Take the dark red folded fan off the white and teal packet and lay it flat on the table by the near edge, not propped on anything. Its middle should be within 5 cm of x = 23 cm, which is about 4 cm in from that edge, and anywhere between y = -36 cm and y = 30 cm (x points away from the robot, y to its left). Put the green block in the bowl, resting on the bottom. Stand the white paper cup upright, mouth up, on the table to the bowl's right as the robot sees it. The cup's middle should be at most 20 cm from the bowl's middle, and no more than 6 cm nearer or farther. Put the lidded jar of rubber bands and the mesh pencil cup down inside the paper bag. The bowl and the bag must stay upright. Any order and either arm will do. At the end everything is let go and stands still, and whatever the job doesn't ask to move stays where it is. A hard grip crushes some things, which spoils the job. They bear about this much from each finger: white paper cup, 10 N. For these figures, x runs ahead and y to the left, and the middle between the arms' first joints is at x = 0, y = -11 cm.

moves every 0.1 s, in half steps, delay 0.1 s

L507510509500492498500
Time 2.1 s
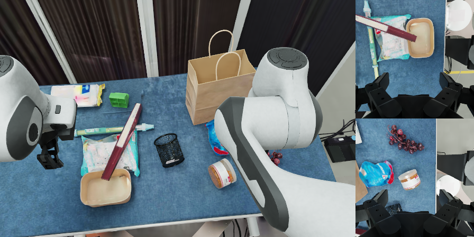C560 R548684337501600497505497400085e553596221 L423681332501600501509501400085e429596214

L512522519502482498500
L528550541505466494494
L539568556505452492494
L544580565507446493492
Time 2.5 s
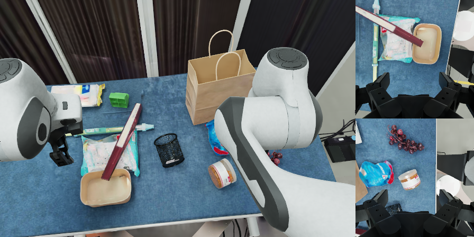C560 R548684337501600497505497400085e553596221 L429692340505600505537503407078e430593223

L546578569507442493500
L546578567507442493492
L544578566507444493495
L546576569507444493492
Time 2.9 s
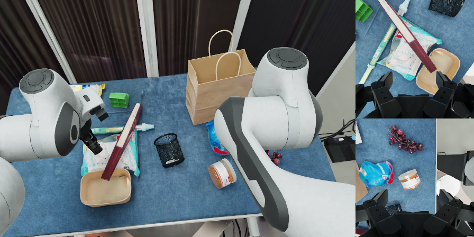C560 R548684337501600497505497400085e553596221 L438708354507599512574503432070e432590244

L546576569507442491500
L544574566507444491492
L540572564507448493500
L530550545504464496500
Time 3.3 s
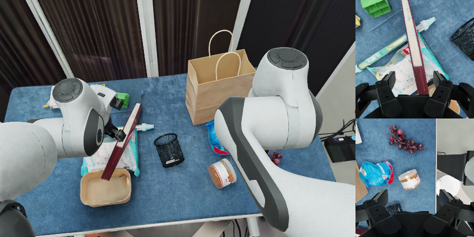C560 R548684337501600497505497400085e553596221 L447724366507598520594500466062e431590263

L519532532504478498500
L505510513502490500500
L502504504
hold
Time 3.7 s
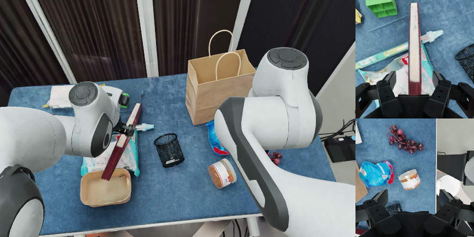C560 R548684337501600497505497400085e553596221 L448726369506598521596500473062e430592271

hold
L502514504
L503530506
L503550512
L503558514502498498500
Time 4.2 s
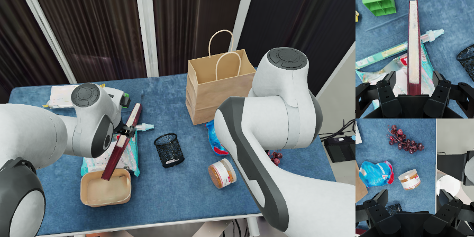C560 R548684337501600497505497400085e553596221 L449732370506598521596500473062e429594276

L503554514
L505546513
L503534512
L503530510
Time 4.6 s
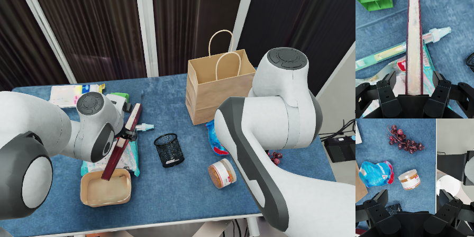C560 R548684337501600497505497400085e553596221 L449742372506597521597499474062e428598286

L501516506500500500460
L502506502500500500460
L500498502500500500460
L500498500500500502460
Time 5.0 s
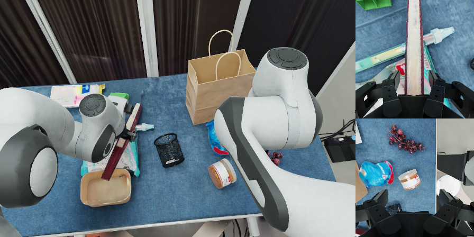C560 R548684337501600497505497400085e553596221 L449744373506597521597499474040e428600289

L500498500500500502460
L500500500500500500468
L500500500500500500468
L498500500500500500469
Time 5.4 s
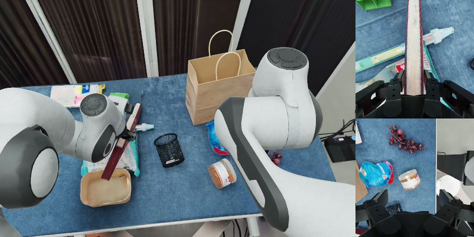C560 R548684337501600497505497400085e553596221 L449744373506598521597500474032e429599289

hold
hold
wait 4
L500482500
L500464500
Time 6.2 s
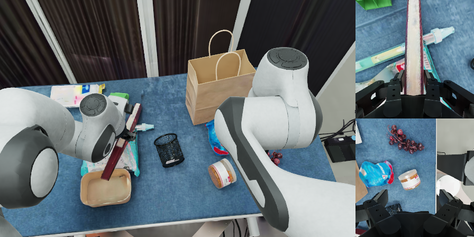C560 R548684337501600497505497400085e553596221 L449743373506597521597500474032e429598286

L491432487500506500490
L480414474500514498490
L462444454500522496490
L455484443502528496490
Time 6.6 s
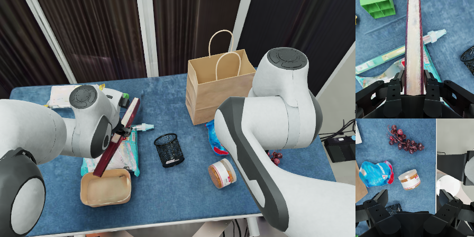C560 R548684337501600497505497400085e553596221 L445728368509597521594499465032e429593274

L434510417505542494490
L411504397507554495490
L396496373507568493490e507484402
L380500352507578491490e500486396
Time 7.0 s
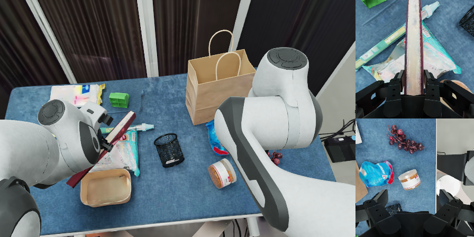C560 R548684337501600497505497400085e553596221 L433730354516597519581498442032e431590262

L371504337507584487490e494490397
L368502329509590485490e491494401
L364500324509592485490e490498411
L366502324509590485490e488500433
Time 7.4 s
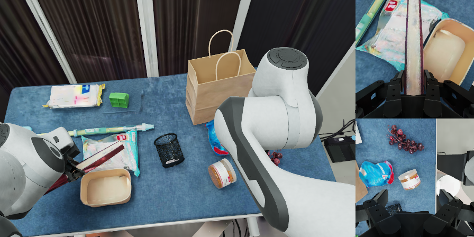C560 R548684337501600497505497400085e553596221 L413731331527595512548497412032e429589250

L372506331507586487490e482500458
L398536368507566489490e458500514
L426568409503544492490
L469572465500520498490
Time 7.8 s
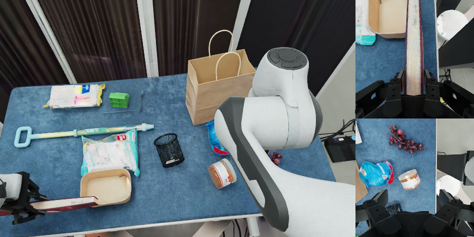C560 R548684337501600497505497400085e553596221 L393738303538592502504501400032e424589248

L490552501498506502490
L501516510
L498506500
hold
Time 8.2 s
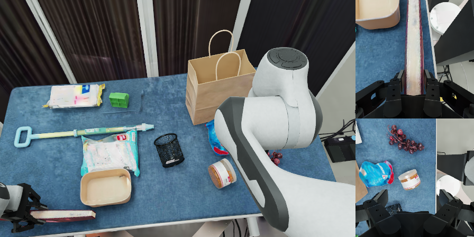C560 R548684337501600497505497400085e553596221 L392744303538593500502500400032e417590258

hold
hold
L498510502
L498520500
L500530500
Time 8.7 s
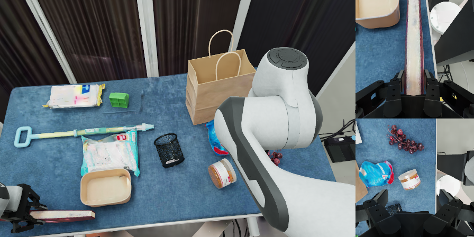C560 R548684337501600497505497400085e553596221 L392746303538593500502500400032e416590260

L500532502
L500524504
L500516502
L500508502
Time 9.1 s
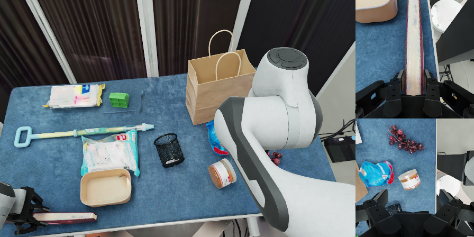C560 R548684337501600497505497400085e553596221 L392751303538593500502500400032e413592266

L500506502
L500504502500500500529
L500502502500500500529
L500500500500500500529
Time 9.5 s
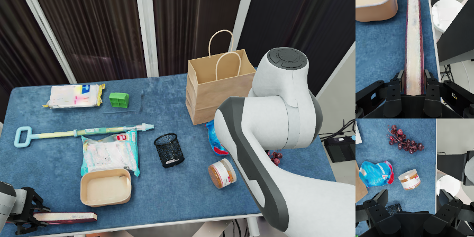C560 R548684337501600497505497400085e553596221 L392752303538593500502500400039e412592267

L500500500500500500521
L500500500500500500512
hold
hold
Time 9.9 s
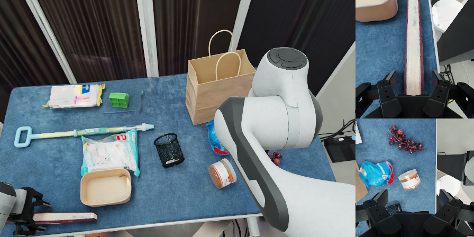C560 R548684337501600497505497400085e553596221 L392752303538593500502500400060e412592266

hold
L494486499
L488470501
L480432504
L473408507500502502500
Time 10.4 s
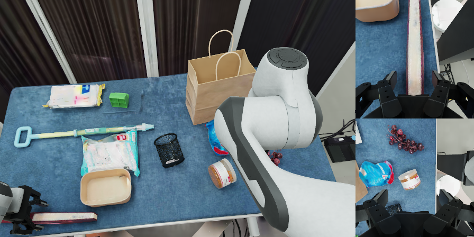C560 R548684337501600497505497400085e553596221 L389746304538593501502500400060e416591261

L503410553499504506500
L539430596499504510500
L574456632497506514500
L575466636499504514500
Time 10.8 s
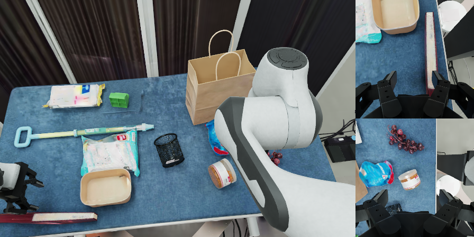C560 R548684337501600497505497400085e553596221 L395730322531595500498501400060e424589252

L570470633501504514500
L569474637501504514500
L571476641499504514500
L565480641499504514500
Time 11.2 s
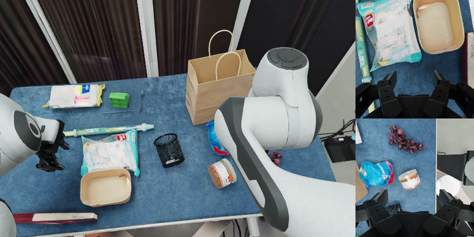C560 R548684337501600497505497400085e553596221 L412723352521598500494501400060e425590262

L559486642499504514500
L559488642499504514500
L558490646499504514500
L556490648499504514500
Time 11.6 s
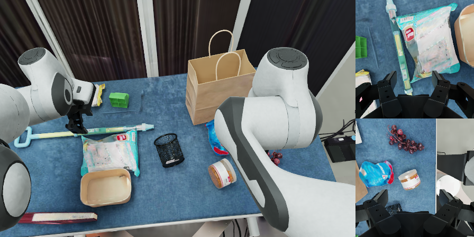C560 R548684337501600497505497400085e553596221 L427720386511599500490502401060e424598284

L554492648498504516500
L554492648498504516500
L544516623499502512500
L531542595499502510500
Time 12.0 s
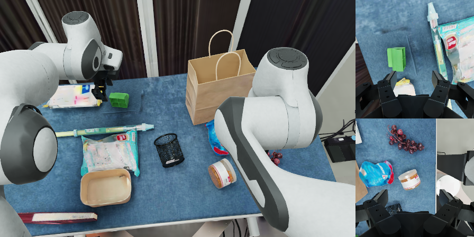C560 R548684337501600497505497400085e553596221 L439720412503600500487501401060e425608301

L508552547499502506500
L500538518
L492510499
L494500499
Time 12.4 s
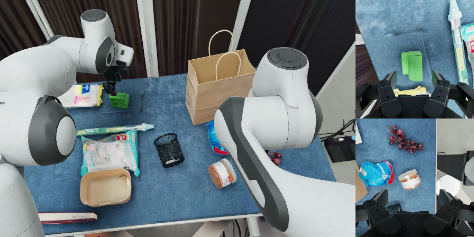C560 R548684337501600497505497400085e553596221 L440729418501600500486500401060e426617310

hold
hold
L496498500
hold
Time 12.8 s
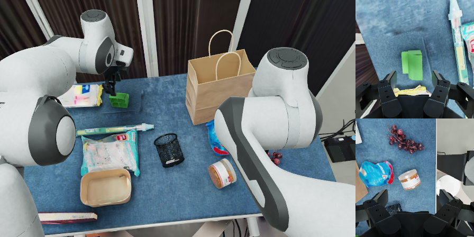C560 R548684337501600497505497400085e553596221 L440729418500600500486500401060e426617310

hold
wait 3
L500516500
L500534500500498500500
L502554502
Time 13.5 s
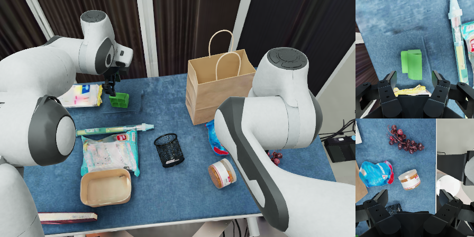C560 R548684337501600497505497400085e553596221 L440731417500600500487500401060e426618311

L502562504500498500500
L500554504
L500546504
L500538504
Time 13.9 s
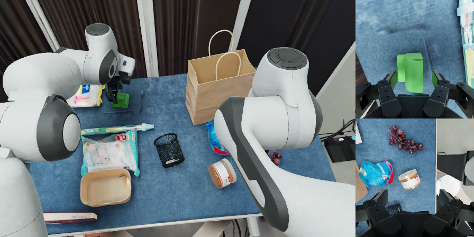C560 R548684337501600497505497400085e553596221 L440744417500600500487500401060e426623314

L500534504
L500518504500498500460
L500504504500498500460
L500498504500500500460
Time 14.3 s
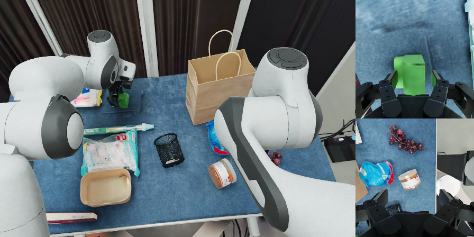C560 R548684337501600497505497400085e553596221 L440747418500600500488500401043e427625316

L500500502500500500460
L500500500500500500462
L500502500500500500468
L500502500500500500468
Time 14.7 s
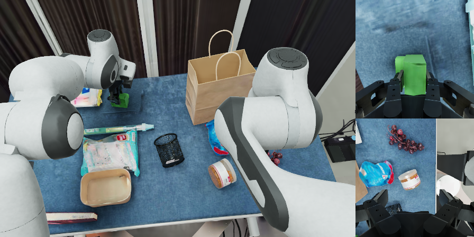C560 R548684337501600497505497400085e553596221 L440747418500600500488500401032e427624316

L500484498500500500468
L500468496
L499426488
L500398478
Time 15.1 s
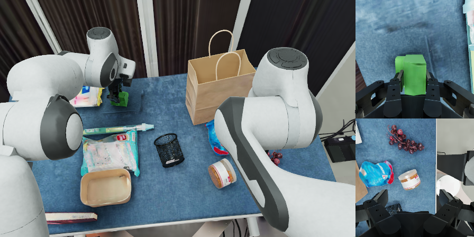C560 R548684337501600497505497400085e553596221 L439741417500600500488500401032e427620312

L502398438498496500490
L501416402498494500490
L501462361500490498490
L499488347502488498490
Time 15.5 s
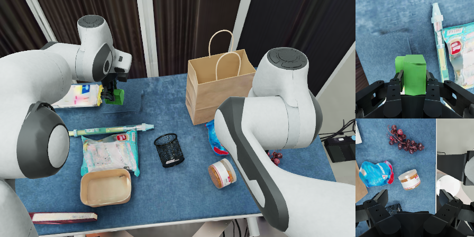C560 R548684337501600497505497400085e553596221 L439723395500600499494499400032e428603293

L499506339502488498490
L501502343502486500490
L501496345502486500490
L499496343502488500490
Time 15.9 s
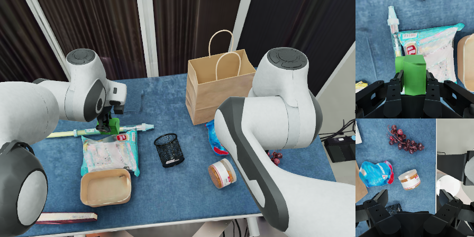C560 R548684337501600497505497400085e553596221 L439723366499600498503498400032e429593271

L501498345504488498490
L501498345504488498490
L501512363502488500490
L501526384502490500490
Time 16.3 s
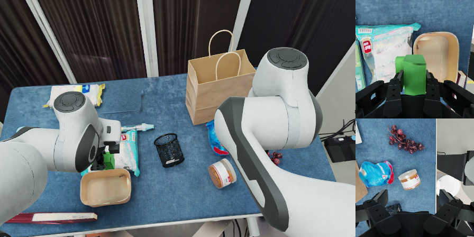C560 R548684337501600497505497400085e553596221 L439724334500600499512499401032e431589247

L502538440
L502538480
L502522504
L502508504
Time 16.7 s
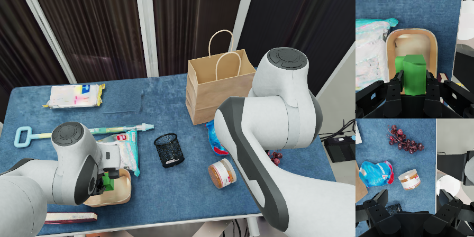C560 R548684337501600497505497400085e553596221 L439731326500600500513500401032e431589240

L498496502
hold
hold
hold
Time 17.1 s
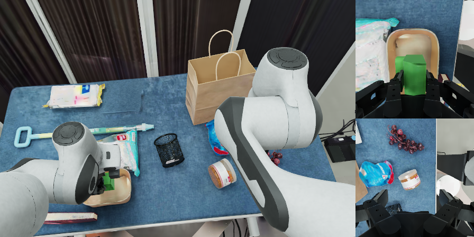C560 R548684337501600497505497400085e553596221 L439731326500600500514500401032e431589241

hold
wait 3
L502500502500508500490
L502500502500518500490
L503500508500538500490
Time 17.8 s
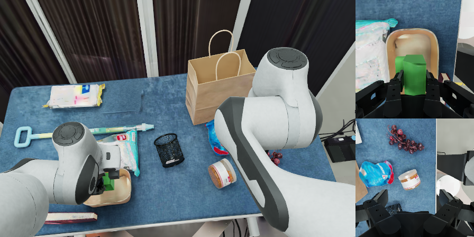C560 R548684337501600497505497400085e553596221 L439731326500600500502500400032e431589242

L505500513500552500490
L505502515498556500490
L505502515498560500490
L505502515500560500490
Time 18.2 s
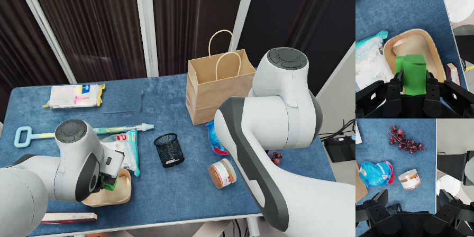C560 R548684337501600497505497400085e553596221 L440730329500600500459500409032e430589244

L505500515500558500490
L505502513500558500490
L505502515500560500490
L503504514500560500490
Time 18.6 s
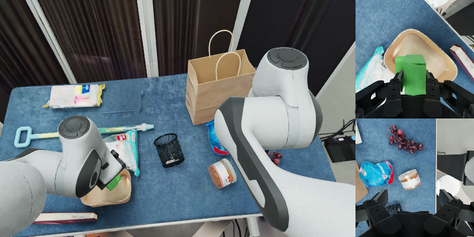C560 R548684337501600497505497400085e553596221 L442730330500600500426500433032e428589246

L505504515500558500490
L505502515500558500490
L505502515500558500490
L501514512500544500490
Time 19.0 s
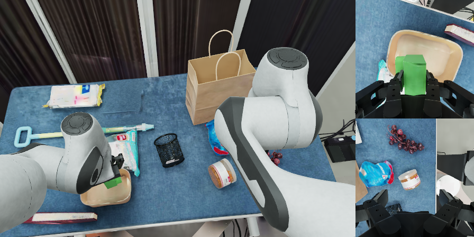C560 R548684337501600497505497400085e553596221 L443730333500600500404500472032e428589250

L501526510500530500490
L501540508500514500490
L502546504
L500548504
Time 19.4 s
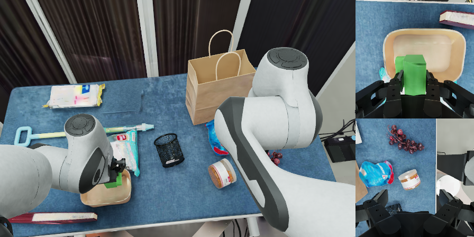C560 R548684337501600497505497400085e553596221 L443738333500600500401500485032e429589258

L500546504
L502534504
L501526506
L500500500
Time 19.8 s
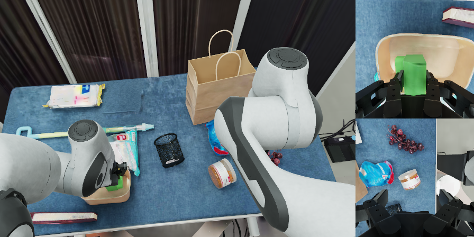C560 R548684337501600497505497400085e553596221 L443742333500600500401500485032e430590263

L500500500
L500482502
hold
L500508500
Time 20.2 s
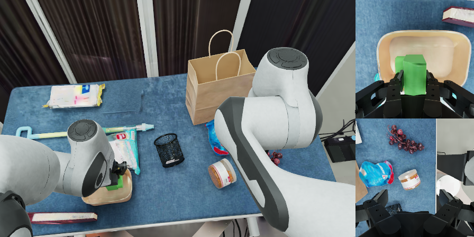C560 R548684337501600497505497400085e553596221 L443741333500600500401500485032e430590262

L500504504
hold
hold
hold
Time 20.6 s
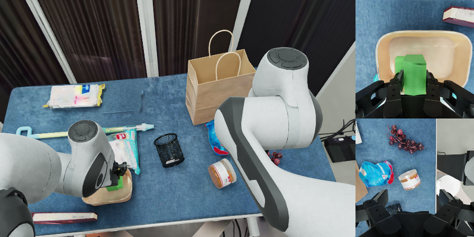C560 R548684337501600497505497400085e553596221 L443742333500600500401500485032e430590263

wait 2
L493498489
L486496479
L481502470
L481508470
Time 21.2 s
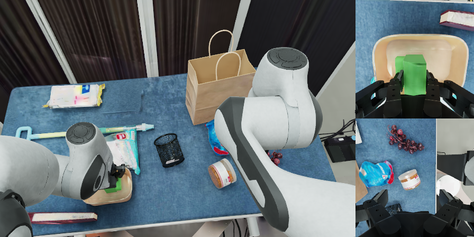C560 R548684337501600497505497400085e553596221 L440742329500600500401500484032e429590262

L488516483
L497518494
L502514502
L502510500
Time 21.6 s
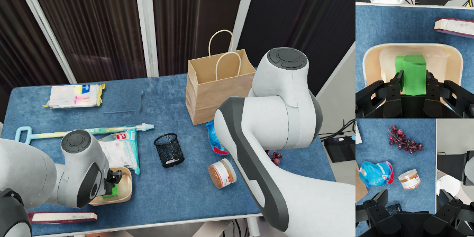C560 R548684337501600497505497400085e553596221 L439745328500600500401500485032e429590263

L502502500500498500522
L500500500500498500522
L502500500500500500522
L502500500500500500515
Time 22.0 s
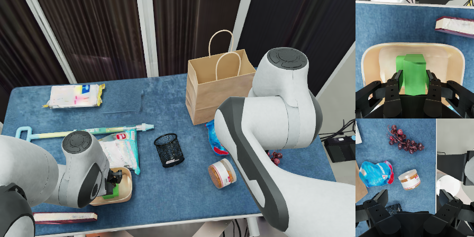C560 R548684337501600497505497400085e553596221 L439745328500600500401500484047e429590264

L500500498500500500507
hold
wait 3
R487506509496498500500 L500482500
R476512518494496499500 L500464500
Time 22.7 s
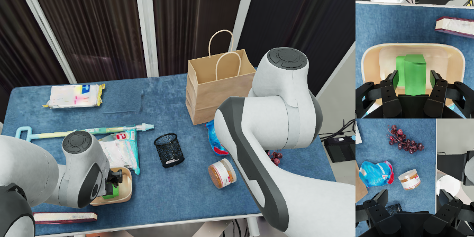C560 R547684337501600497505497400085e553595225 L439745328500600500401500484054e429590260

R444526541484494496493 L498426500
R422536559480492496493 L494402497
R398544575472490495490 L458396502
R394546580472488495494 L423406505
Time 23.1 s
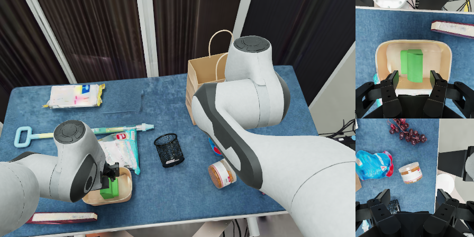C560 R532693347504598483512483402076e550591247 L437727329500600501401500484054e426589242

R394544582470488495490 L380430513
R392544580470488495494 L368444515
R396542580471488493490 L360452517
R396542582473488493494 L362452519
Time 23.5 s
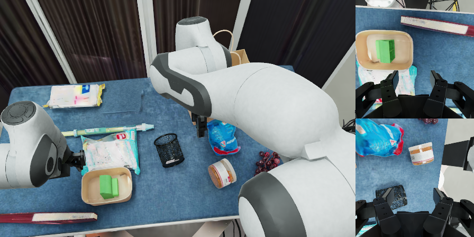C560 R506705365511591461521459411062e541599288 L405712332500600501401500483054e423591231

R394544580473488493489 L376454518
R398542577473488493494 L386460517
R441524549482494496500 L441478508
R464538519488496497500 L468488503
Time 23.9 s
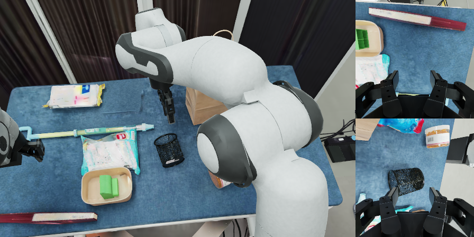C560 R489713377517584448525445420053e532614311 L386705335500600501401500483054e422590233

R474560496488494499500 L480492502
R477568488490496497500 L476492504e485500505
R493552487 L488496501e486500501
R511504493 L506502501
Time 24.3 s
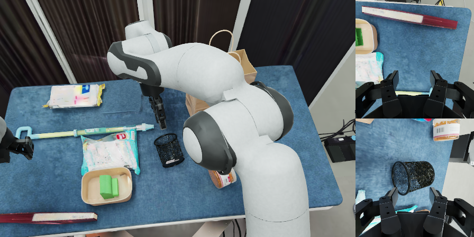C560 R486726375520580444526440424053e528623318 L383704335500600500401500484054e421590234

R506490497 L504500498
hold
R498508500
hold
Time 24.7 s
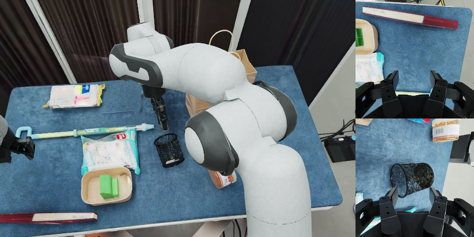C560 R487725374519581444526441424053e529622317 L383705335500600500401500484054e420590234

R500494502
R500496498
hold
hold
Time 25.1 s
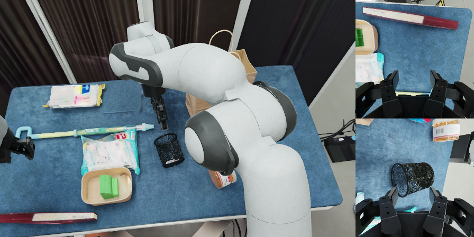C560 R487724375519581444526441424053e529622317 L383704335500600500401500484054e420590234

hold
R503514492
R504526484500498502500
R506540475
R509544473
R511540473
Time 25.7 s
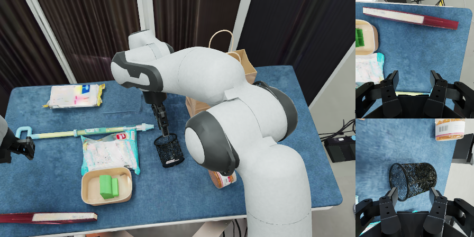C560 R488731370519580444527441424053e529621317 L383704335500600500401500484054e420590234

R510536475
R508508475
R508486475
R508472475
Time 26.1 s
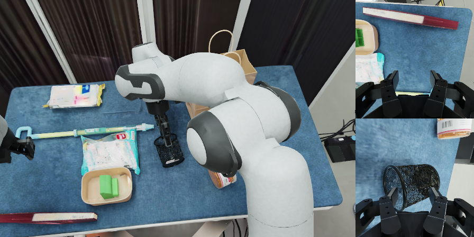C560 R490734365519581444527441424053e530618314 L383704335500600500401500484054e420590234

R510476475
R508484477500500500460
R508486481500500500460
R503492488500500500460
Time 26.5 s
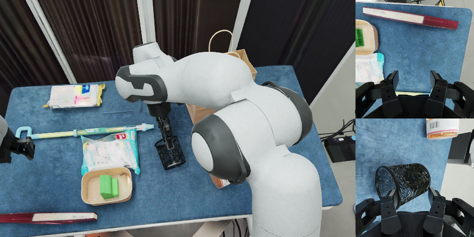C560 R492730360520581444527441424036e532613310 L383704335500600500401500484054e420590234

R502498496500500500460
R500502502500500500468
R500502502500500500476
R500502502500500500485
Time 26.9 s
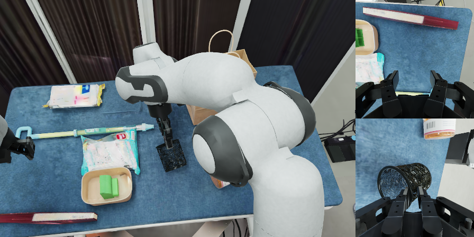C560 R492729359520580444527440424013e532612309 L383704335500600500401500484054e420590234

R498504504502500500487
R500490498502500500487
R503476492502500500487
R506452484
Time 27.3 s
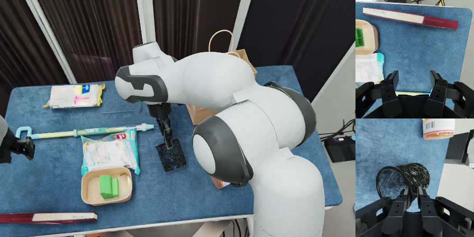C560 R492727359520581445527441424010e532611308 L383704335500600500401500484054e420590234

R508438481500500500490
R506438482498500500494
R505444488498500500494
R503472492498500500494
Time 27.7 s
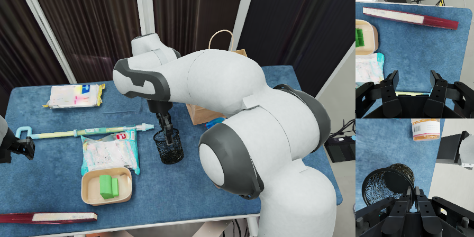C560 R493716357520581445527442423005e534606303 L383704335500600500401500484054e420590234

R503490494
R502500496
R500498498
R500494498
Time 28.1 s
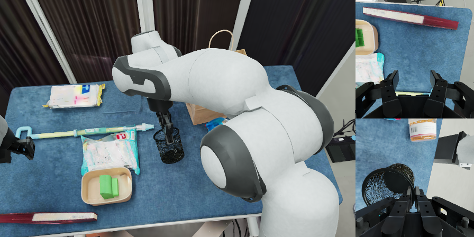C560 R493715356520581445527442424005e534605302 L383704335500600500401500484054e420590234

R500494496
hold
hold
hold
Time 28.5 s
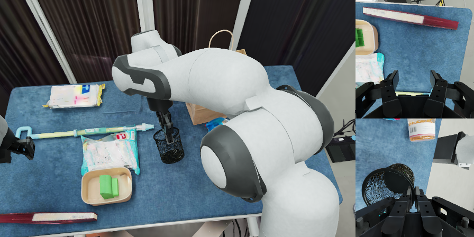C560 R493715356520581445527441424005e535605301 L383704335500600500401500484054e420590234

hold
R502482500502494504494
R502466502503486506494
R511424513507468513494
R520398522510452519494
R533384535514446521494
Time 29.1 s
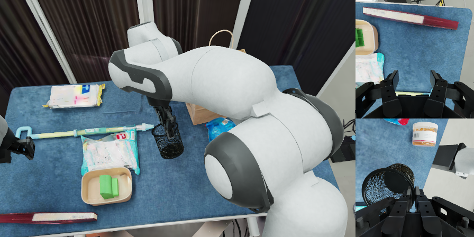C560 R494701359523586453550449430005e537600294 L383704335500600500401500484054e420590234

R540390542514444523494
R542400548512444523494
R541400552512444523494
R548404561514444523494
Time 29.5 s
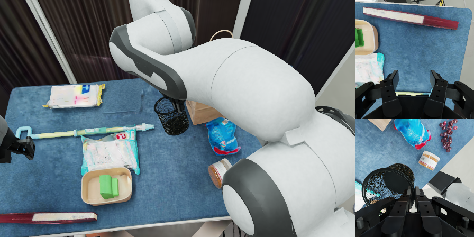C560 R503677369522594472583467456005e541594282 L383704335500600500401500484054e420590234

R556412568514444523494
R572434587512446523494
R583448602512446523494
R590476613510452521494
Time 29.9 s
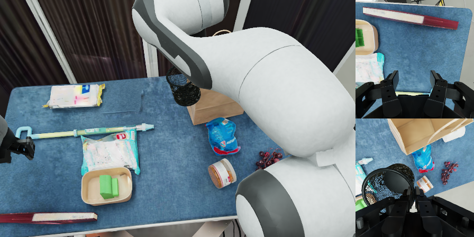C560 R517661386513599490599486493005e545593280 L383704335500600500401500484054e420590234

R589494615508458519494
R580508610507462515494
R574508604509468515494
R550502569505478511494
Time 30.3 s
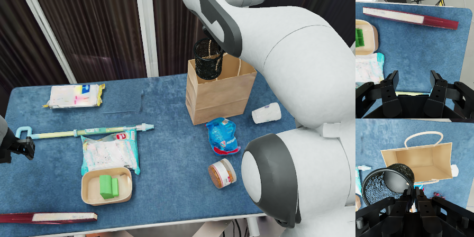C560 R536661409502600498598498521005e549596289 L383704335500600500401500484054e420590234

R530500543503488506494
R504498517500494500494
R499498506
R500500500
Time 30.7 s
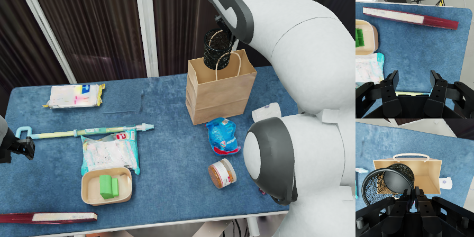C560 R540661414500600499597500526005e551599295 L383704335500600500401500484054e420590234

hold
hold
R504518500
R506532499496498500494
R506564499
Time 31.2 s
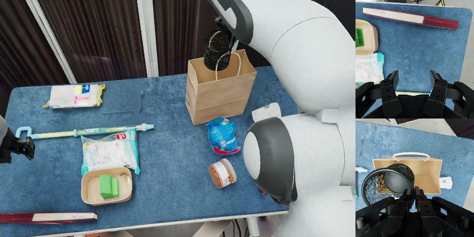C560 R540664413500600498596500527005e551599295 L383704335500600500401500484054e420590234

R504580502
R500594502
R500592500
R502590500
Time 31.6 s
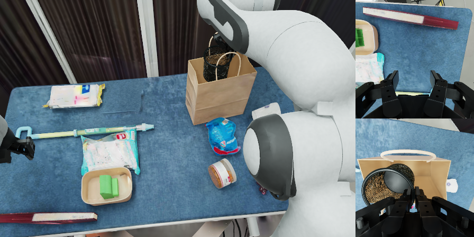C560 R540683413500600497596501527005e551600297 L383704335500600500401500484054e420590234

R502590500
R500590500
R500590502
R500588502
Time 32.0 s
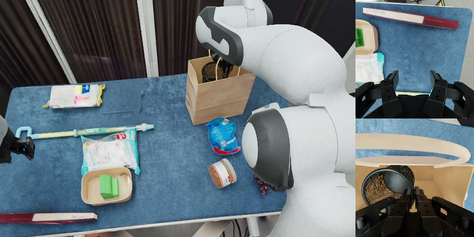C560 R541705413500600497596501527005e552603302 L383704335500600500401500484054e420590234

R500588502
R500582502
R500578500
R500564500
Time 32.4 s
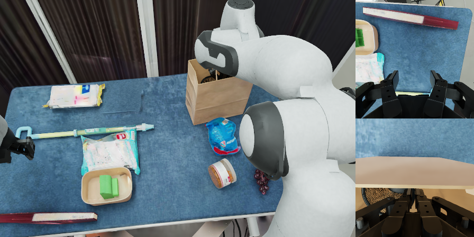C560 R541720413500600497596501527005e552607307 L383704335500600500401500484054e420590234

R500552502
R500532502
R502522502
R502512500
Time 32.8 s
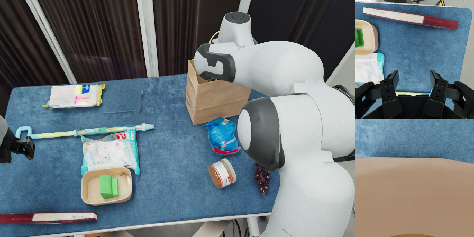C560 R541728413500600497596501527005e552609310 L383704335500600500401500484054e420590234

R500508500
R498504500500500498516
R500502502500500498516
R500502502500500500515
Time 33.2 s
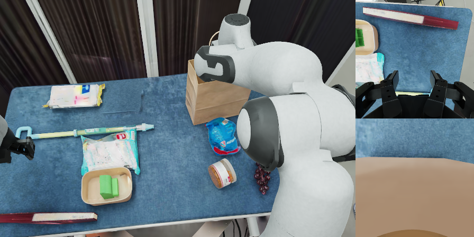C560 R540729413501600497596500527015e552610310 L383704335500600500401500484054e420590234

R502502502500500500507
hold
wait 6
R500482500
R500462500
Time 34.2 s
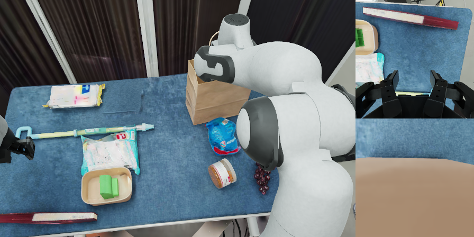C560 R541729414501600498596500527022e552609309 L383704335500600500401500484054e420590234

R500414496
R498384496
R498360496
R500362496
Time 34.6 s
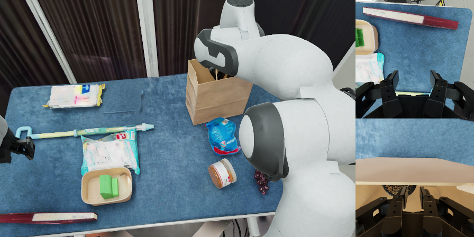C560 R541706414501600498596500527022e551604303 L383704335500600500401500484054e420590234

R500362496
R498358498
R497354486
R498354476
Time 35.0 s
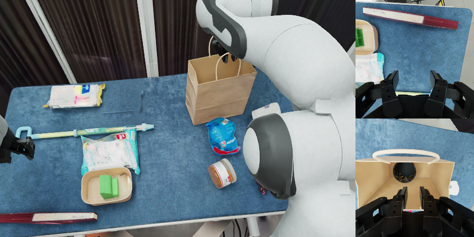C560 R541676413501600498596500527022e551598293 L383704335500600500401500484054e420590234

R494408411498498500500
R490460354496494500500
R488522316498494500500
R489536320500494500500
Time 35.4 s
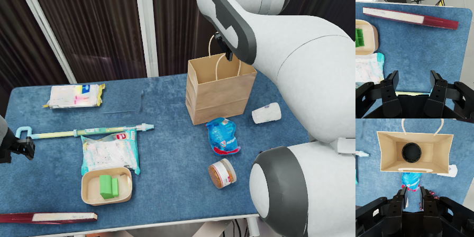C560 R539663387501600495595500530022e550592272 L383704335500600500401500484054e420590234

R490568336498492500513
R488592350498490498513
R489628384498488498533
R493646407498486498525
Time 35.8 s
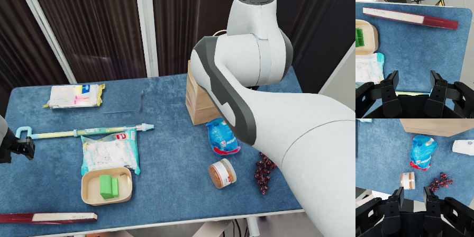C560 R537681355503600493592500538035e549589248 L383704335500600500401500484054e420590234

R494654435496488500540
R495650447496490500536
R497634466498492500534
R500622476500496500525
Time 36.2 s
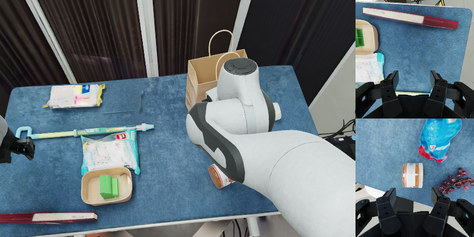C560 R535713343504599490589501545068e549589248 L383704335500600500401500484054e420590234

R503582488502498498517
R503552494502500498509
R502516500
R502506500
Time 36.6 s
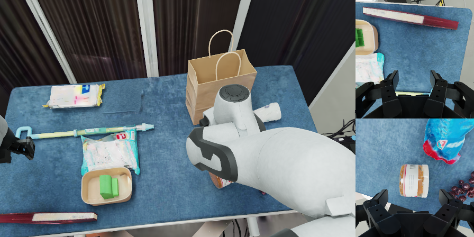C560 R536725342504599490589500546084e548589257 L383704335500600500401500484054e420590234

hold
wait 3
R502516496
R503532494500504500500
R503550492
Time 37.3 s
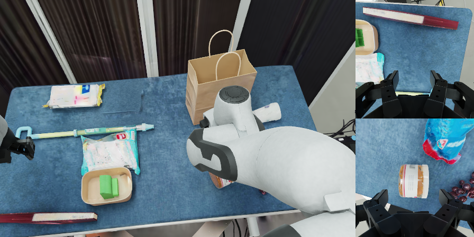C560 R536730341504599490589500545084e548589261 L383704335500600500401500484054e420590234

R503556492500504500500
R503554494
R502550496
R502540498
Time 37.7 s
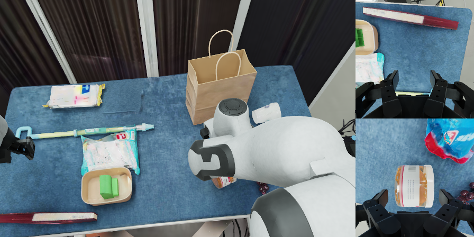C560 R536740340504599490590501543084e548590270 L383704335500600500401500484054e420590234

R502534496
R502518498502500500460
R500504500502500500460
R500496500500500500460
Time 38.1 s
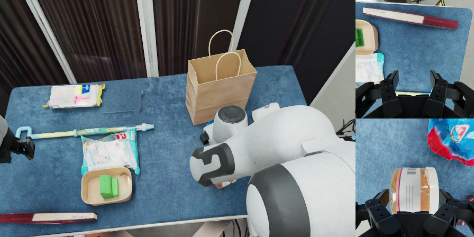C560 R537744339504599491590500543068e548591276 L383704335500600500401500484054e420590234

R500496498500500500460
R500498498500500500460
R500498498500500500460
R500498500500500500460
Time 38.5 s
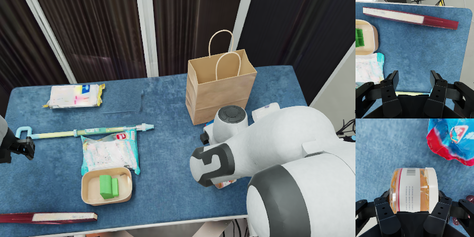C560 R537744339504599491590500543063e548591274 L383704335500600500401500484054e420590234

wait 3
R500482500
R500464500
R500416504
R499386506
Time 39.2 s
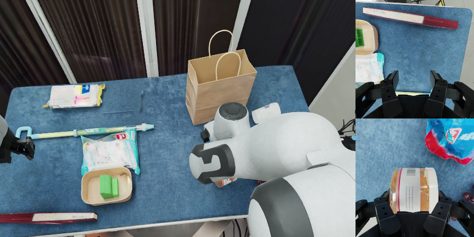C560 R537736340504599491590500543063e548590265 L383704335500600500401500484054e420590234

R499354532500504500490
R497348554502506500490
R497346578502508502490
R496348582502510502490
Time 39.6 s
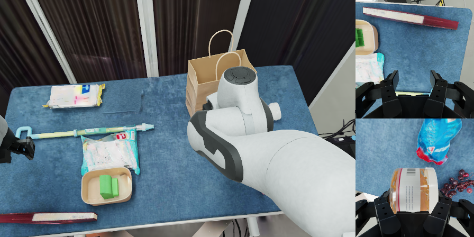C560 R535699352503600494592500539063e549589249 L383704335500600500401500484054e420590234

R498348586502510502490
R498346586502508500490
R499358598502508500490
R498366608502510500490
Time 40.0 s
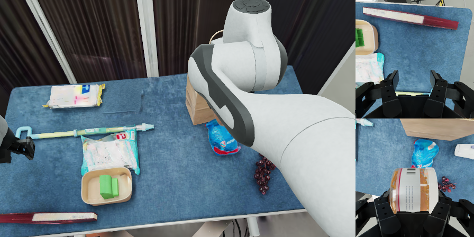C560 R534671368501600497594500534063e549589255 L383704335500600500401500484054e420590234

R497408632502510500490
R496440650502508500490
R496490648502506500490
R497512634500506498490
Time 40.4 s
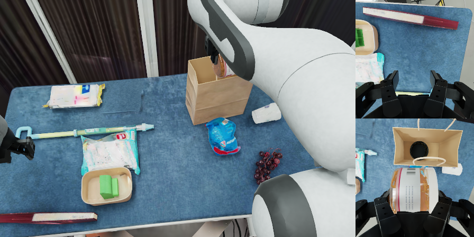C560 R533657397499600499596501529063e549592276 L383704335500600500401500484054e420590234

R500514588
R499508556
R502500520
R503498506
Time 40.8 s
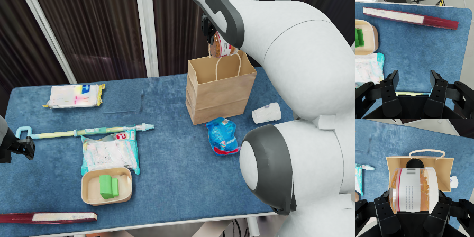C560 R532659410500600499596501528063e549597292 L383704335500600500401500484054e420590234

R504502502
R504502502
R506502503
R506502503
R504502502
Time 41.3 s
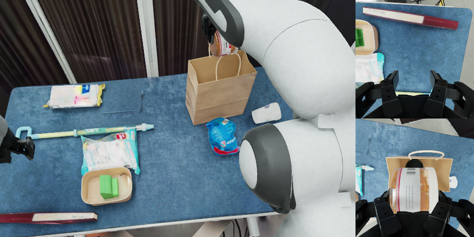C560 R532659410500600499596500528063e549597292 L383704335500600500401500484054e420590234

hold
hold
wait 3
R498516502
R498532500502502500490
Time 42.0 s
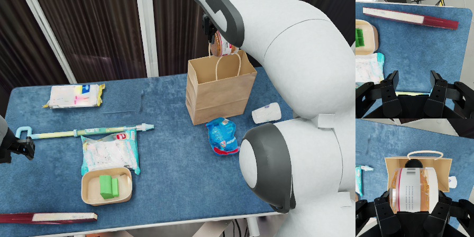C560 R532660411500600499596500527063e549598292 L383704335500600500401500484054e420590234

R498566500
R498586498
R500598498
R500598500
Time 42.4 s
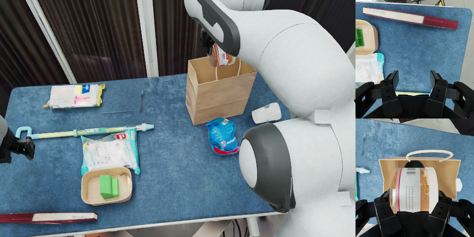C560 R532677411500600500596500527063e549598293 L383704335500600500401500484054e420590234

R500596500
R500594498
R500590498
R502590498
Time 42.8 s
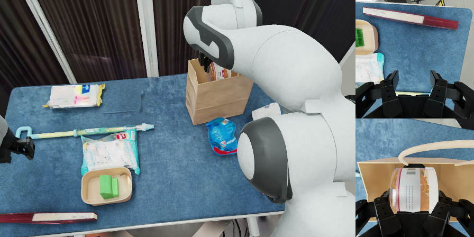C560 R532697411500600500596500527063e549600297 L383704335500600500401500484054e420590234

R502588498
R502586498
R500570500
R500554500
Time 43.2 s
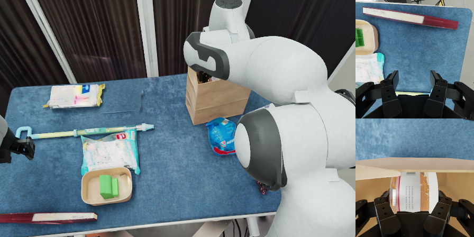C560 R532715411500600500596500527063e549603302 L383704335500600500401500484054e420590234

R502532500
R502520498
R502510498
R500508498
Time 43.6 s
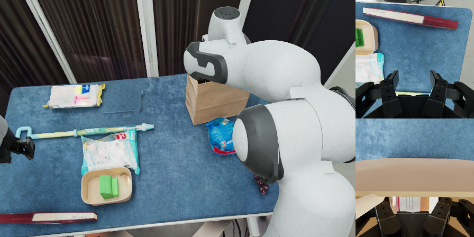C560 R532721411500600500596500527063e549605305 L383704335500600500401500484054e420590234

R500504498500500500514
R500502498500500500513
R500500498500500500513
R500500498500500500507
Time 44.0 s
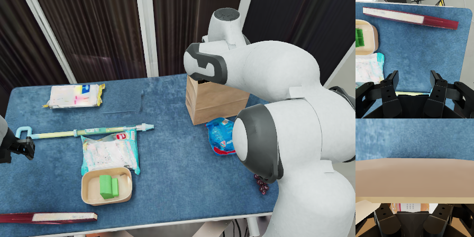C560 R532721411500600500596500527076e549605305 L383704335500600500401500484054e420590234

hold
hold
R500482498
R502464500
R500418498
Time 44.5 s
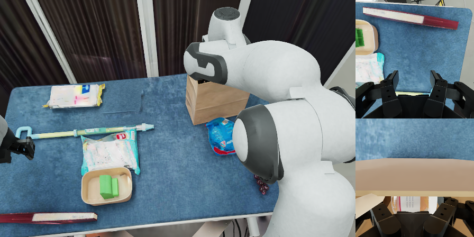C560 R532718411500600500596500527076e549604303 L383704335500600500401500484054e420590234

R500388498
R500364498
R500362498
R500362500
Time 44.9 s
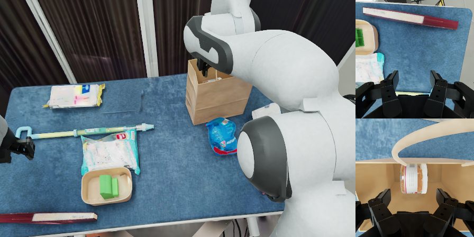C560 R532691411500600501596500526076e549599295 L383704335500600500401500484054e420590234

R500356500
R532378497489516509500
R565402494480532516500
R603468498472544523500
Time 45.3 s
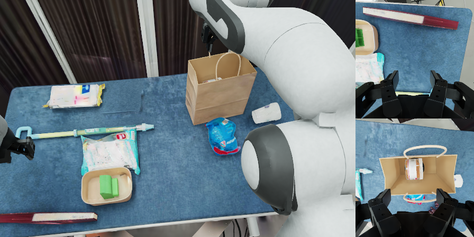C560 R539664409494600494599506514076e552599294 L383704335500600500401500484054e420590234

R605512498469550525500
R613560497467556529492
R621570496467560529492
R625588494467558531481
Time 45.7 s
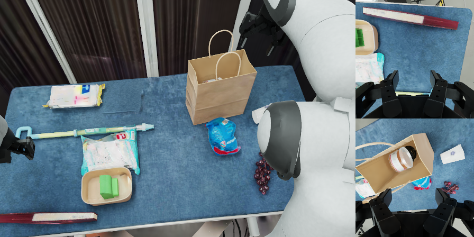C560 R564673407468593479592524468068e562607304 L383704335500600500401500484054e420590234

R619602497469556529487
R608616500469554527474
R606614500471552525483
R606610500471552525468
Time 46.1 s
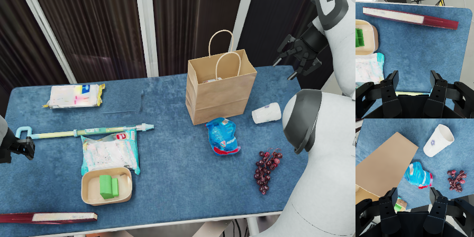C560 R589697406441578478563527427046e579622314 L383704335500600500401500484054e420590234

R610612501471554527476
R608614500471552527469
R608616502473552526478
R546606504480538518480
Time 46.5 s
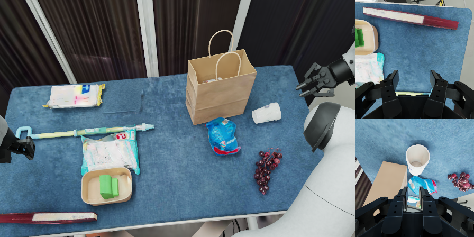C560 R613723405421561491523516404011e595644319 L383704335500600500401500484054e420590234

R490598503487526515489
R451562505491510505500
R457532504
R486500499
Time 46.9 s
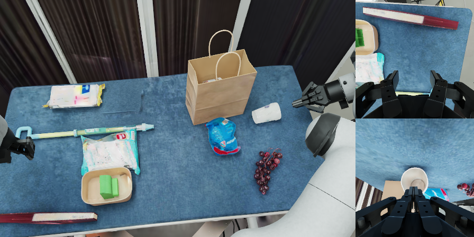C560 R608738405417556496512511401001e599653320 L383704335500600500401500484054e420590234

hold
hold
hold
hold
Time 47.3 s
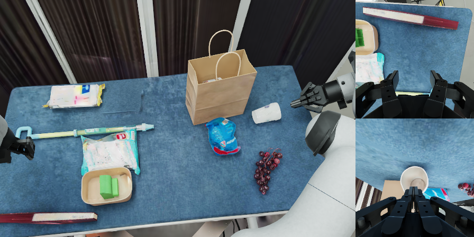C560 R608738405417556497511512401001e599651320 L383704335500600500401500484054e420590234

hold
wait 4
R486510499500502500499
R474520498
R458530498
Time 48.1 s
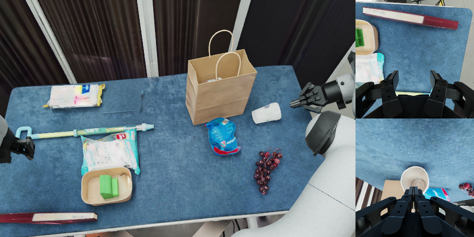C560 R605741405417555497511512401001e597650320 L383704335500600500401500484054e420590234

R452530499500502498499
R454530500
R456530496
R460504494
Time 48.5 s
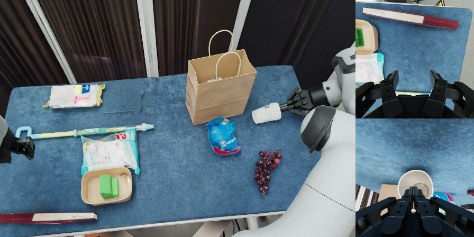C560 R595747405417555498510511401001e593645321 L383704335500600500401500484054e420590234

R463480492
R463460490498492498499
R461462490496484498499
R457474490489482491499
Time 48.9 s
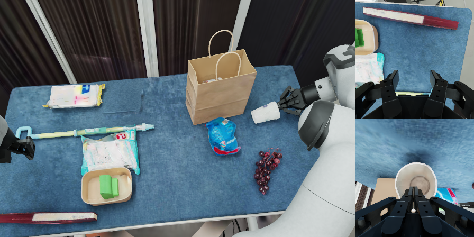C560 R588740403417556493516511402001e589639321 L383704335500600500401500484054e420590234

R457476492483488486499
R455478488480498476499
R457482486479506470499
R456492478482522462499
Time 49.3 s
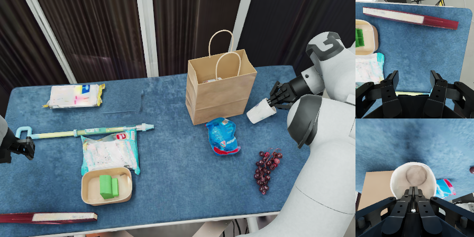C560 R579736402427566482519494402001e580631320 L383704335500600500401500484054e420590234

R454494476484534458499
R459500466494542459499
R459502466502546462499
R465510468509550465499
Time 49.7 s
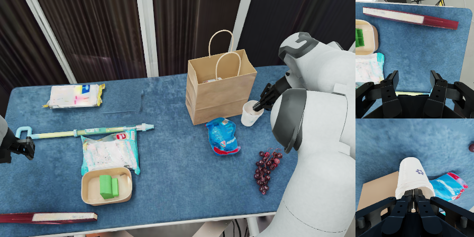C560 R570735398445584496486486402001e567613311 L383704335500600500401500484054e420590234

R465512468515548469499
R474510477514534477499
R485508485509520485499
R502490496503508494499
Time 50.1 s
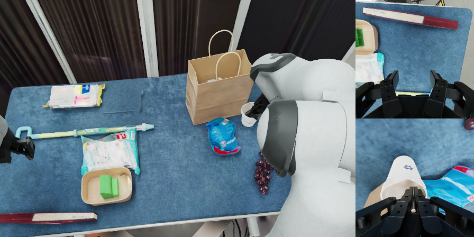C560 R564737393462591516460499409001e558603301 L383704335500600500401500484054e420590234

R513474495
R532452485501502506514
R546444476505502511506
R565478468513504527532
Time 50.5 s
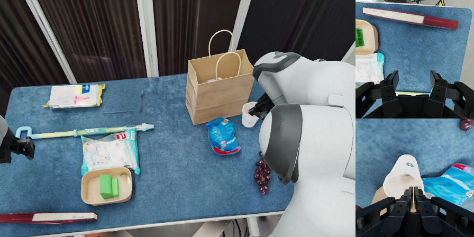C560 R570729392460590518458500409012e561601298 L383704335500600500401500484054e420590234

R573514469520508542524
R556556483526508547540
R528566501526508545540
R488550517517506530540
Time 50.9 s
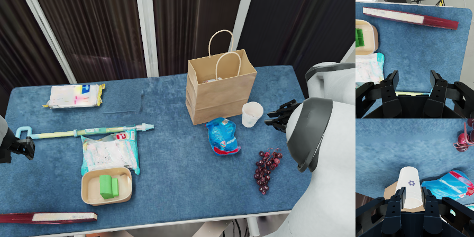C560 R581736387435568535452499412036e571605300 L383704335500600500401500484054e420590234

R485534513509502515540
R489506509504500504536
R498498502502502502528
R504502496500502500519
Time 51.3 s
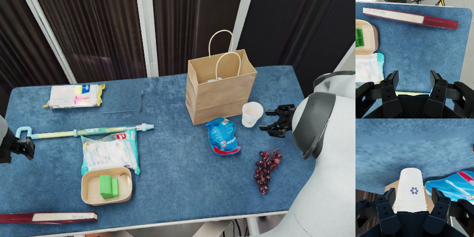C560 R579740389431561538451500413073e575610306 L383704335500600500401500484054e420590234

R500502496500500500511
hold
hold
hold
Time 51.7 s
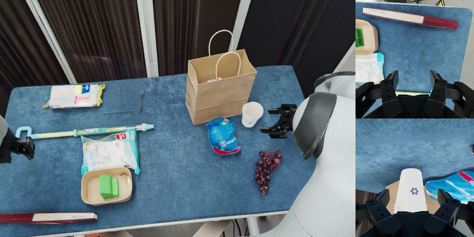C560 R579741389431561538451500413080e575611306 L383704335500600500401500484054e420590234

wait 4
R491510509
R484522521
R473534530
R469536531
R467532527
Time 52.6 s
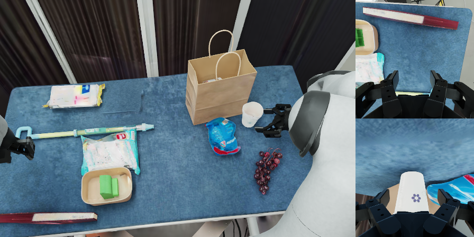C560 R574747393431562538452499413080e575614310 L383704335500600500401500484054e420590234

R468528523
R472524519
R478522516
R491510511502500500482
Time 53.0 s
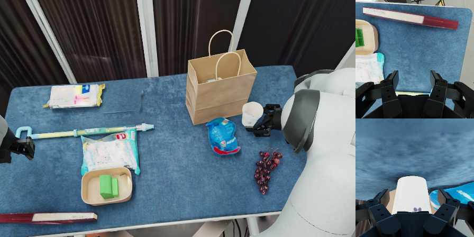C560 R567752397431562538452499412078e574617314 L383704335500600500401500484054e420590234

R497502506500500500482
R502496502500502500485
R500498502500502500494
R500488502
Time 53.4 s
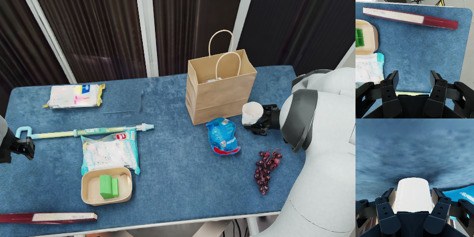C560 R567752398431562538451500413062e573617314 L383704335500600500401500484054e420590234

R500476502
R500462500
R498460496
R501452488
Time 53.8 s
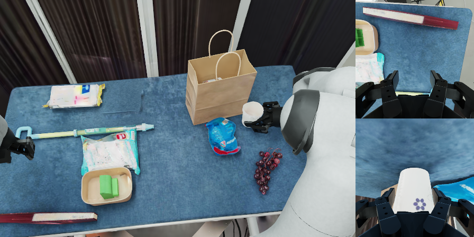C560 R567745398431562539451500413062e572613310 L383704335500600500401500484054e420590234

R506444482
R508448481
R506458482
R501484490
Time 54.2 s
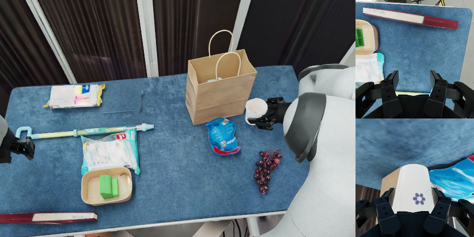C560 R569736395431562539451500413062e571608305 L383704335500600500401500484054e420590234

R500496496
hold
hold
hold
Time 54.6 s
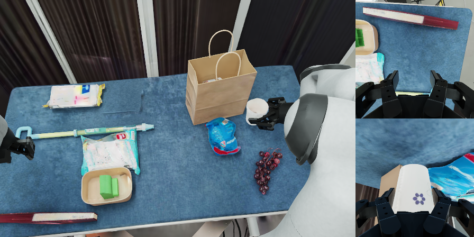C560 R569735394431562538451500413062e570606302 L383704335500600500401500484054e420590234

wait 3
R499490492
R497482486
R493458463500496500500
R489442447
R468436431500492500500
R447440423500488500500
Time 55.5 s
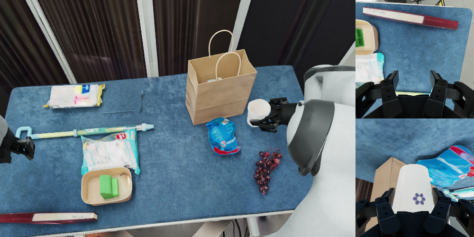C560 R566725385430561536454500411062e567600293 L383704335500600500401500484054e420590234

R413464427500484500500
R396480436500482498500
R381498442500480498500
R383502447500482498500
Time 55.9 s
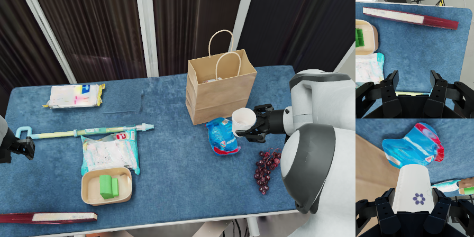C560 R545720370425562525468499405062e560593281 L383704335500600500401500484054e420590234

R387502447500482500500
R387504443500482500500
R387504441502482500500
R389506439502482498500
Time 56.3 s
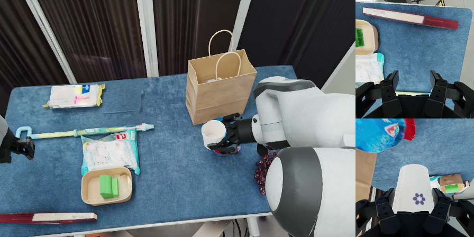C560 R520720358422561513482499402062e554591275 L383704335500600500401500484054e420590234

R390508435502482498500
R391510437502482500500
R394512436500482500500
R396512436500482498500
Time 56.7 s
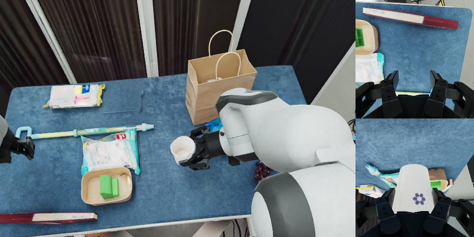C560 R493722342421561500500499400062e547590272 L383704335500600500401500484054e420590234

R399520440502482498500
R407530443502484500500
R443560464500492500500
R471578485502496500500
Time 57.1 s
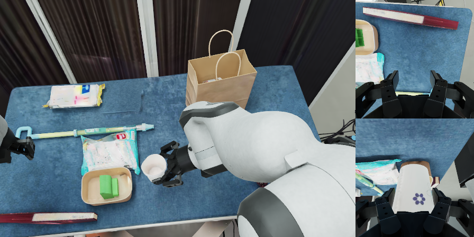C560 R477729332422561492510499400062e543592276 L383704335500600500401500484054e420590234

R494578499
R498564502
R501542506
R500530502
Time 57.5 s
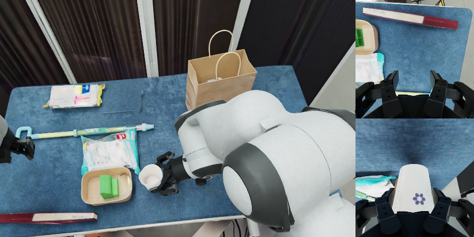C560 R476742332421561491510500401062e541598291 L383704335500600500401500484054e420590234

R500524502
R502522500
R502514500500500498523
R502504500500500498523
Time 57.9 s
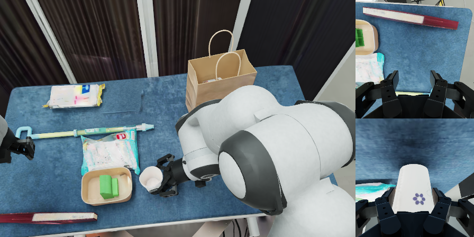C560 R476746332421561491510499401065e541600296 L383704335500600500401500484054e420590234

R500498500500500500519
R500500500500500500512
R502500498
hold
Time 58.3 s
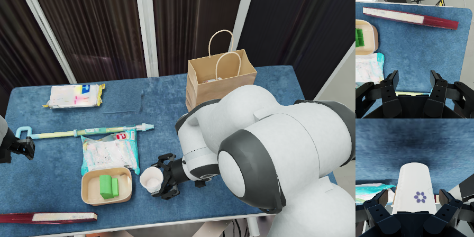C560 R476746332421561492510500401084e541600296 L383704335500600500401500484054e420590234

hold
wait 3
R514490501
R528478503
R550458505
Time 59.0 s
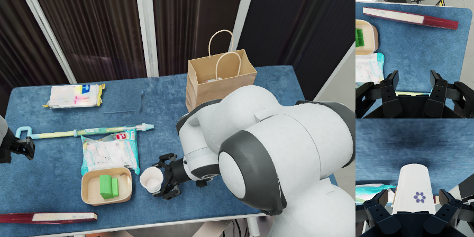C560 R480743333422562492510500401084e543598291 L383704335500600500401500484054e420590234

R562448504
R569438513
R567434518
R554422539
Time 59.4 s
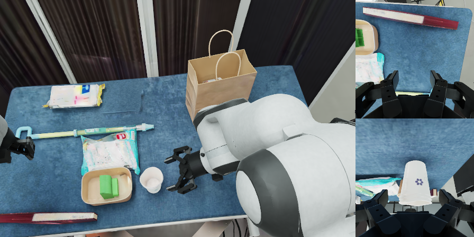C560 R492732336421561492510500401084e546593280 L383704335500600500401500484054e420590234

R543414550
R528434545
R517460528
R507492507
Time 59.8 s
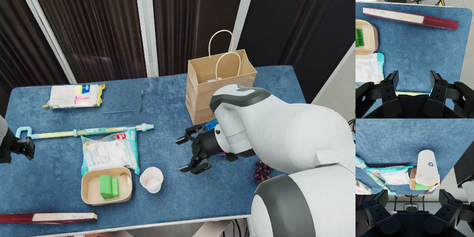C560 R499718344421561492510500401084e549590271 L383704335500600500401500484054e420590234

hold
hold
hold
hold
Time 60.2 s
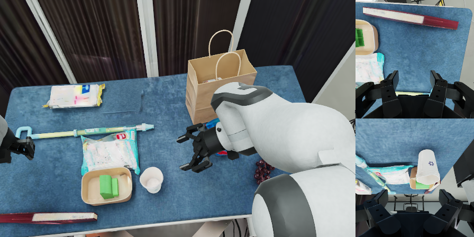C560 R499718345421561492510500401084e549590271 L383704335500600500401500484054e420590234

hold
hold
hold
hold
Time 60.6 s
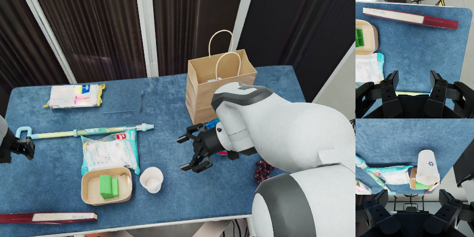C560 R500718345421561492510500401084e549590271 L383704335500600500401500484054e420590234

hold
hold
hold
hold
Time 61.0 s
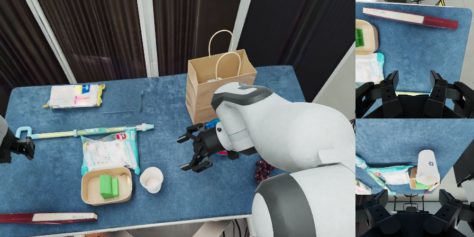C560 R500718345421561492510500401084e549590271 L383704335500600500401500484054e420590234

hold
hold
hold
hold
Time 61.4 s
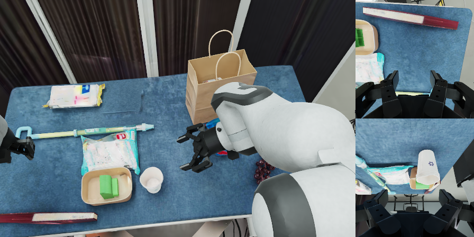C560 R500718345421561492510500401084e549590271 L383704335500600500401500484054e420590234

done
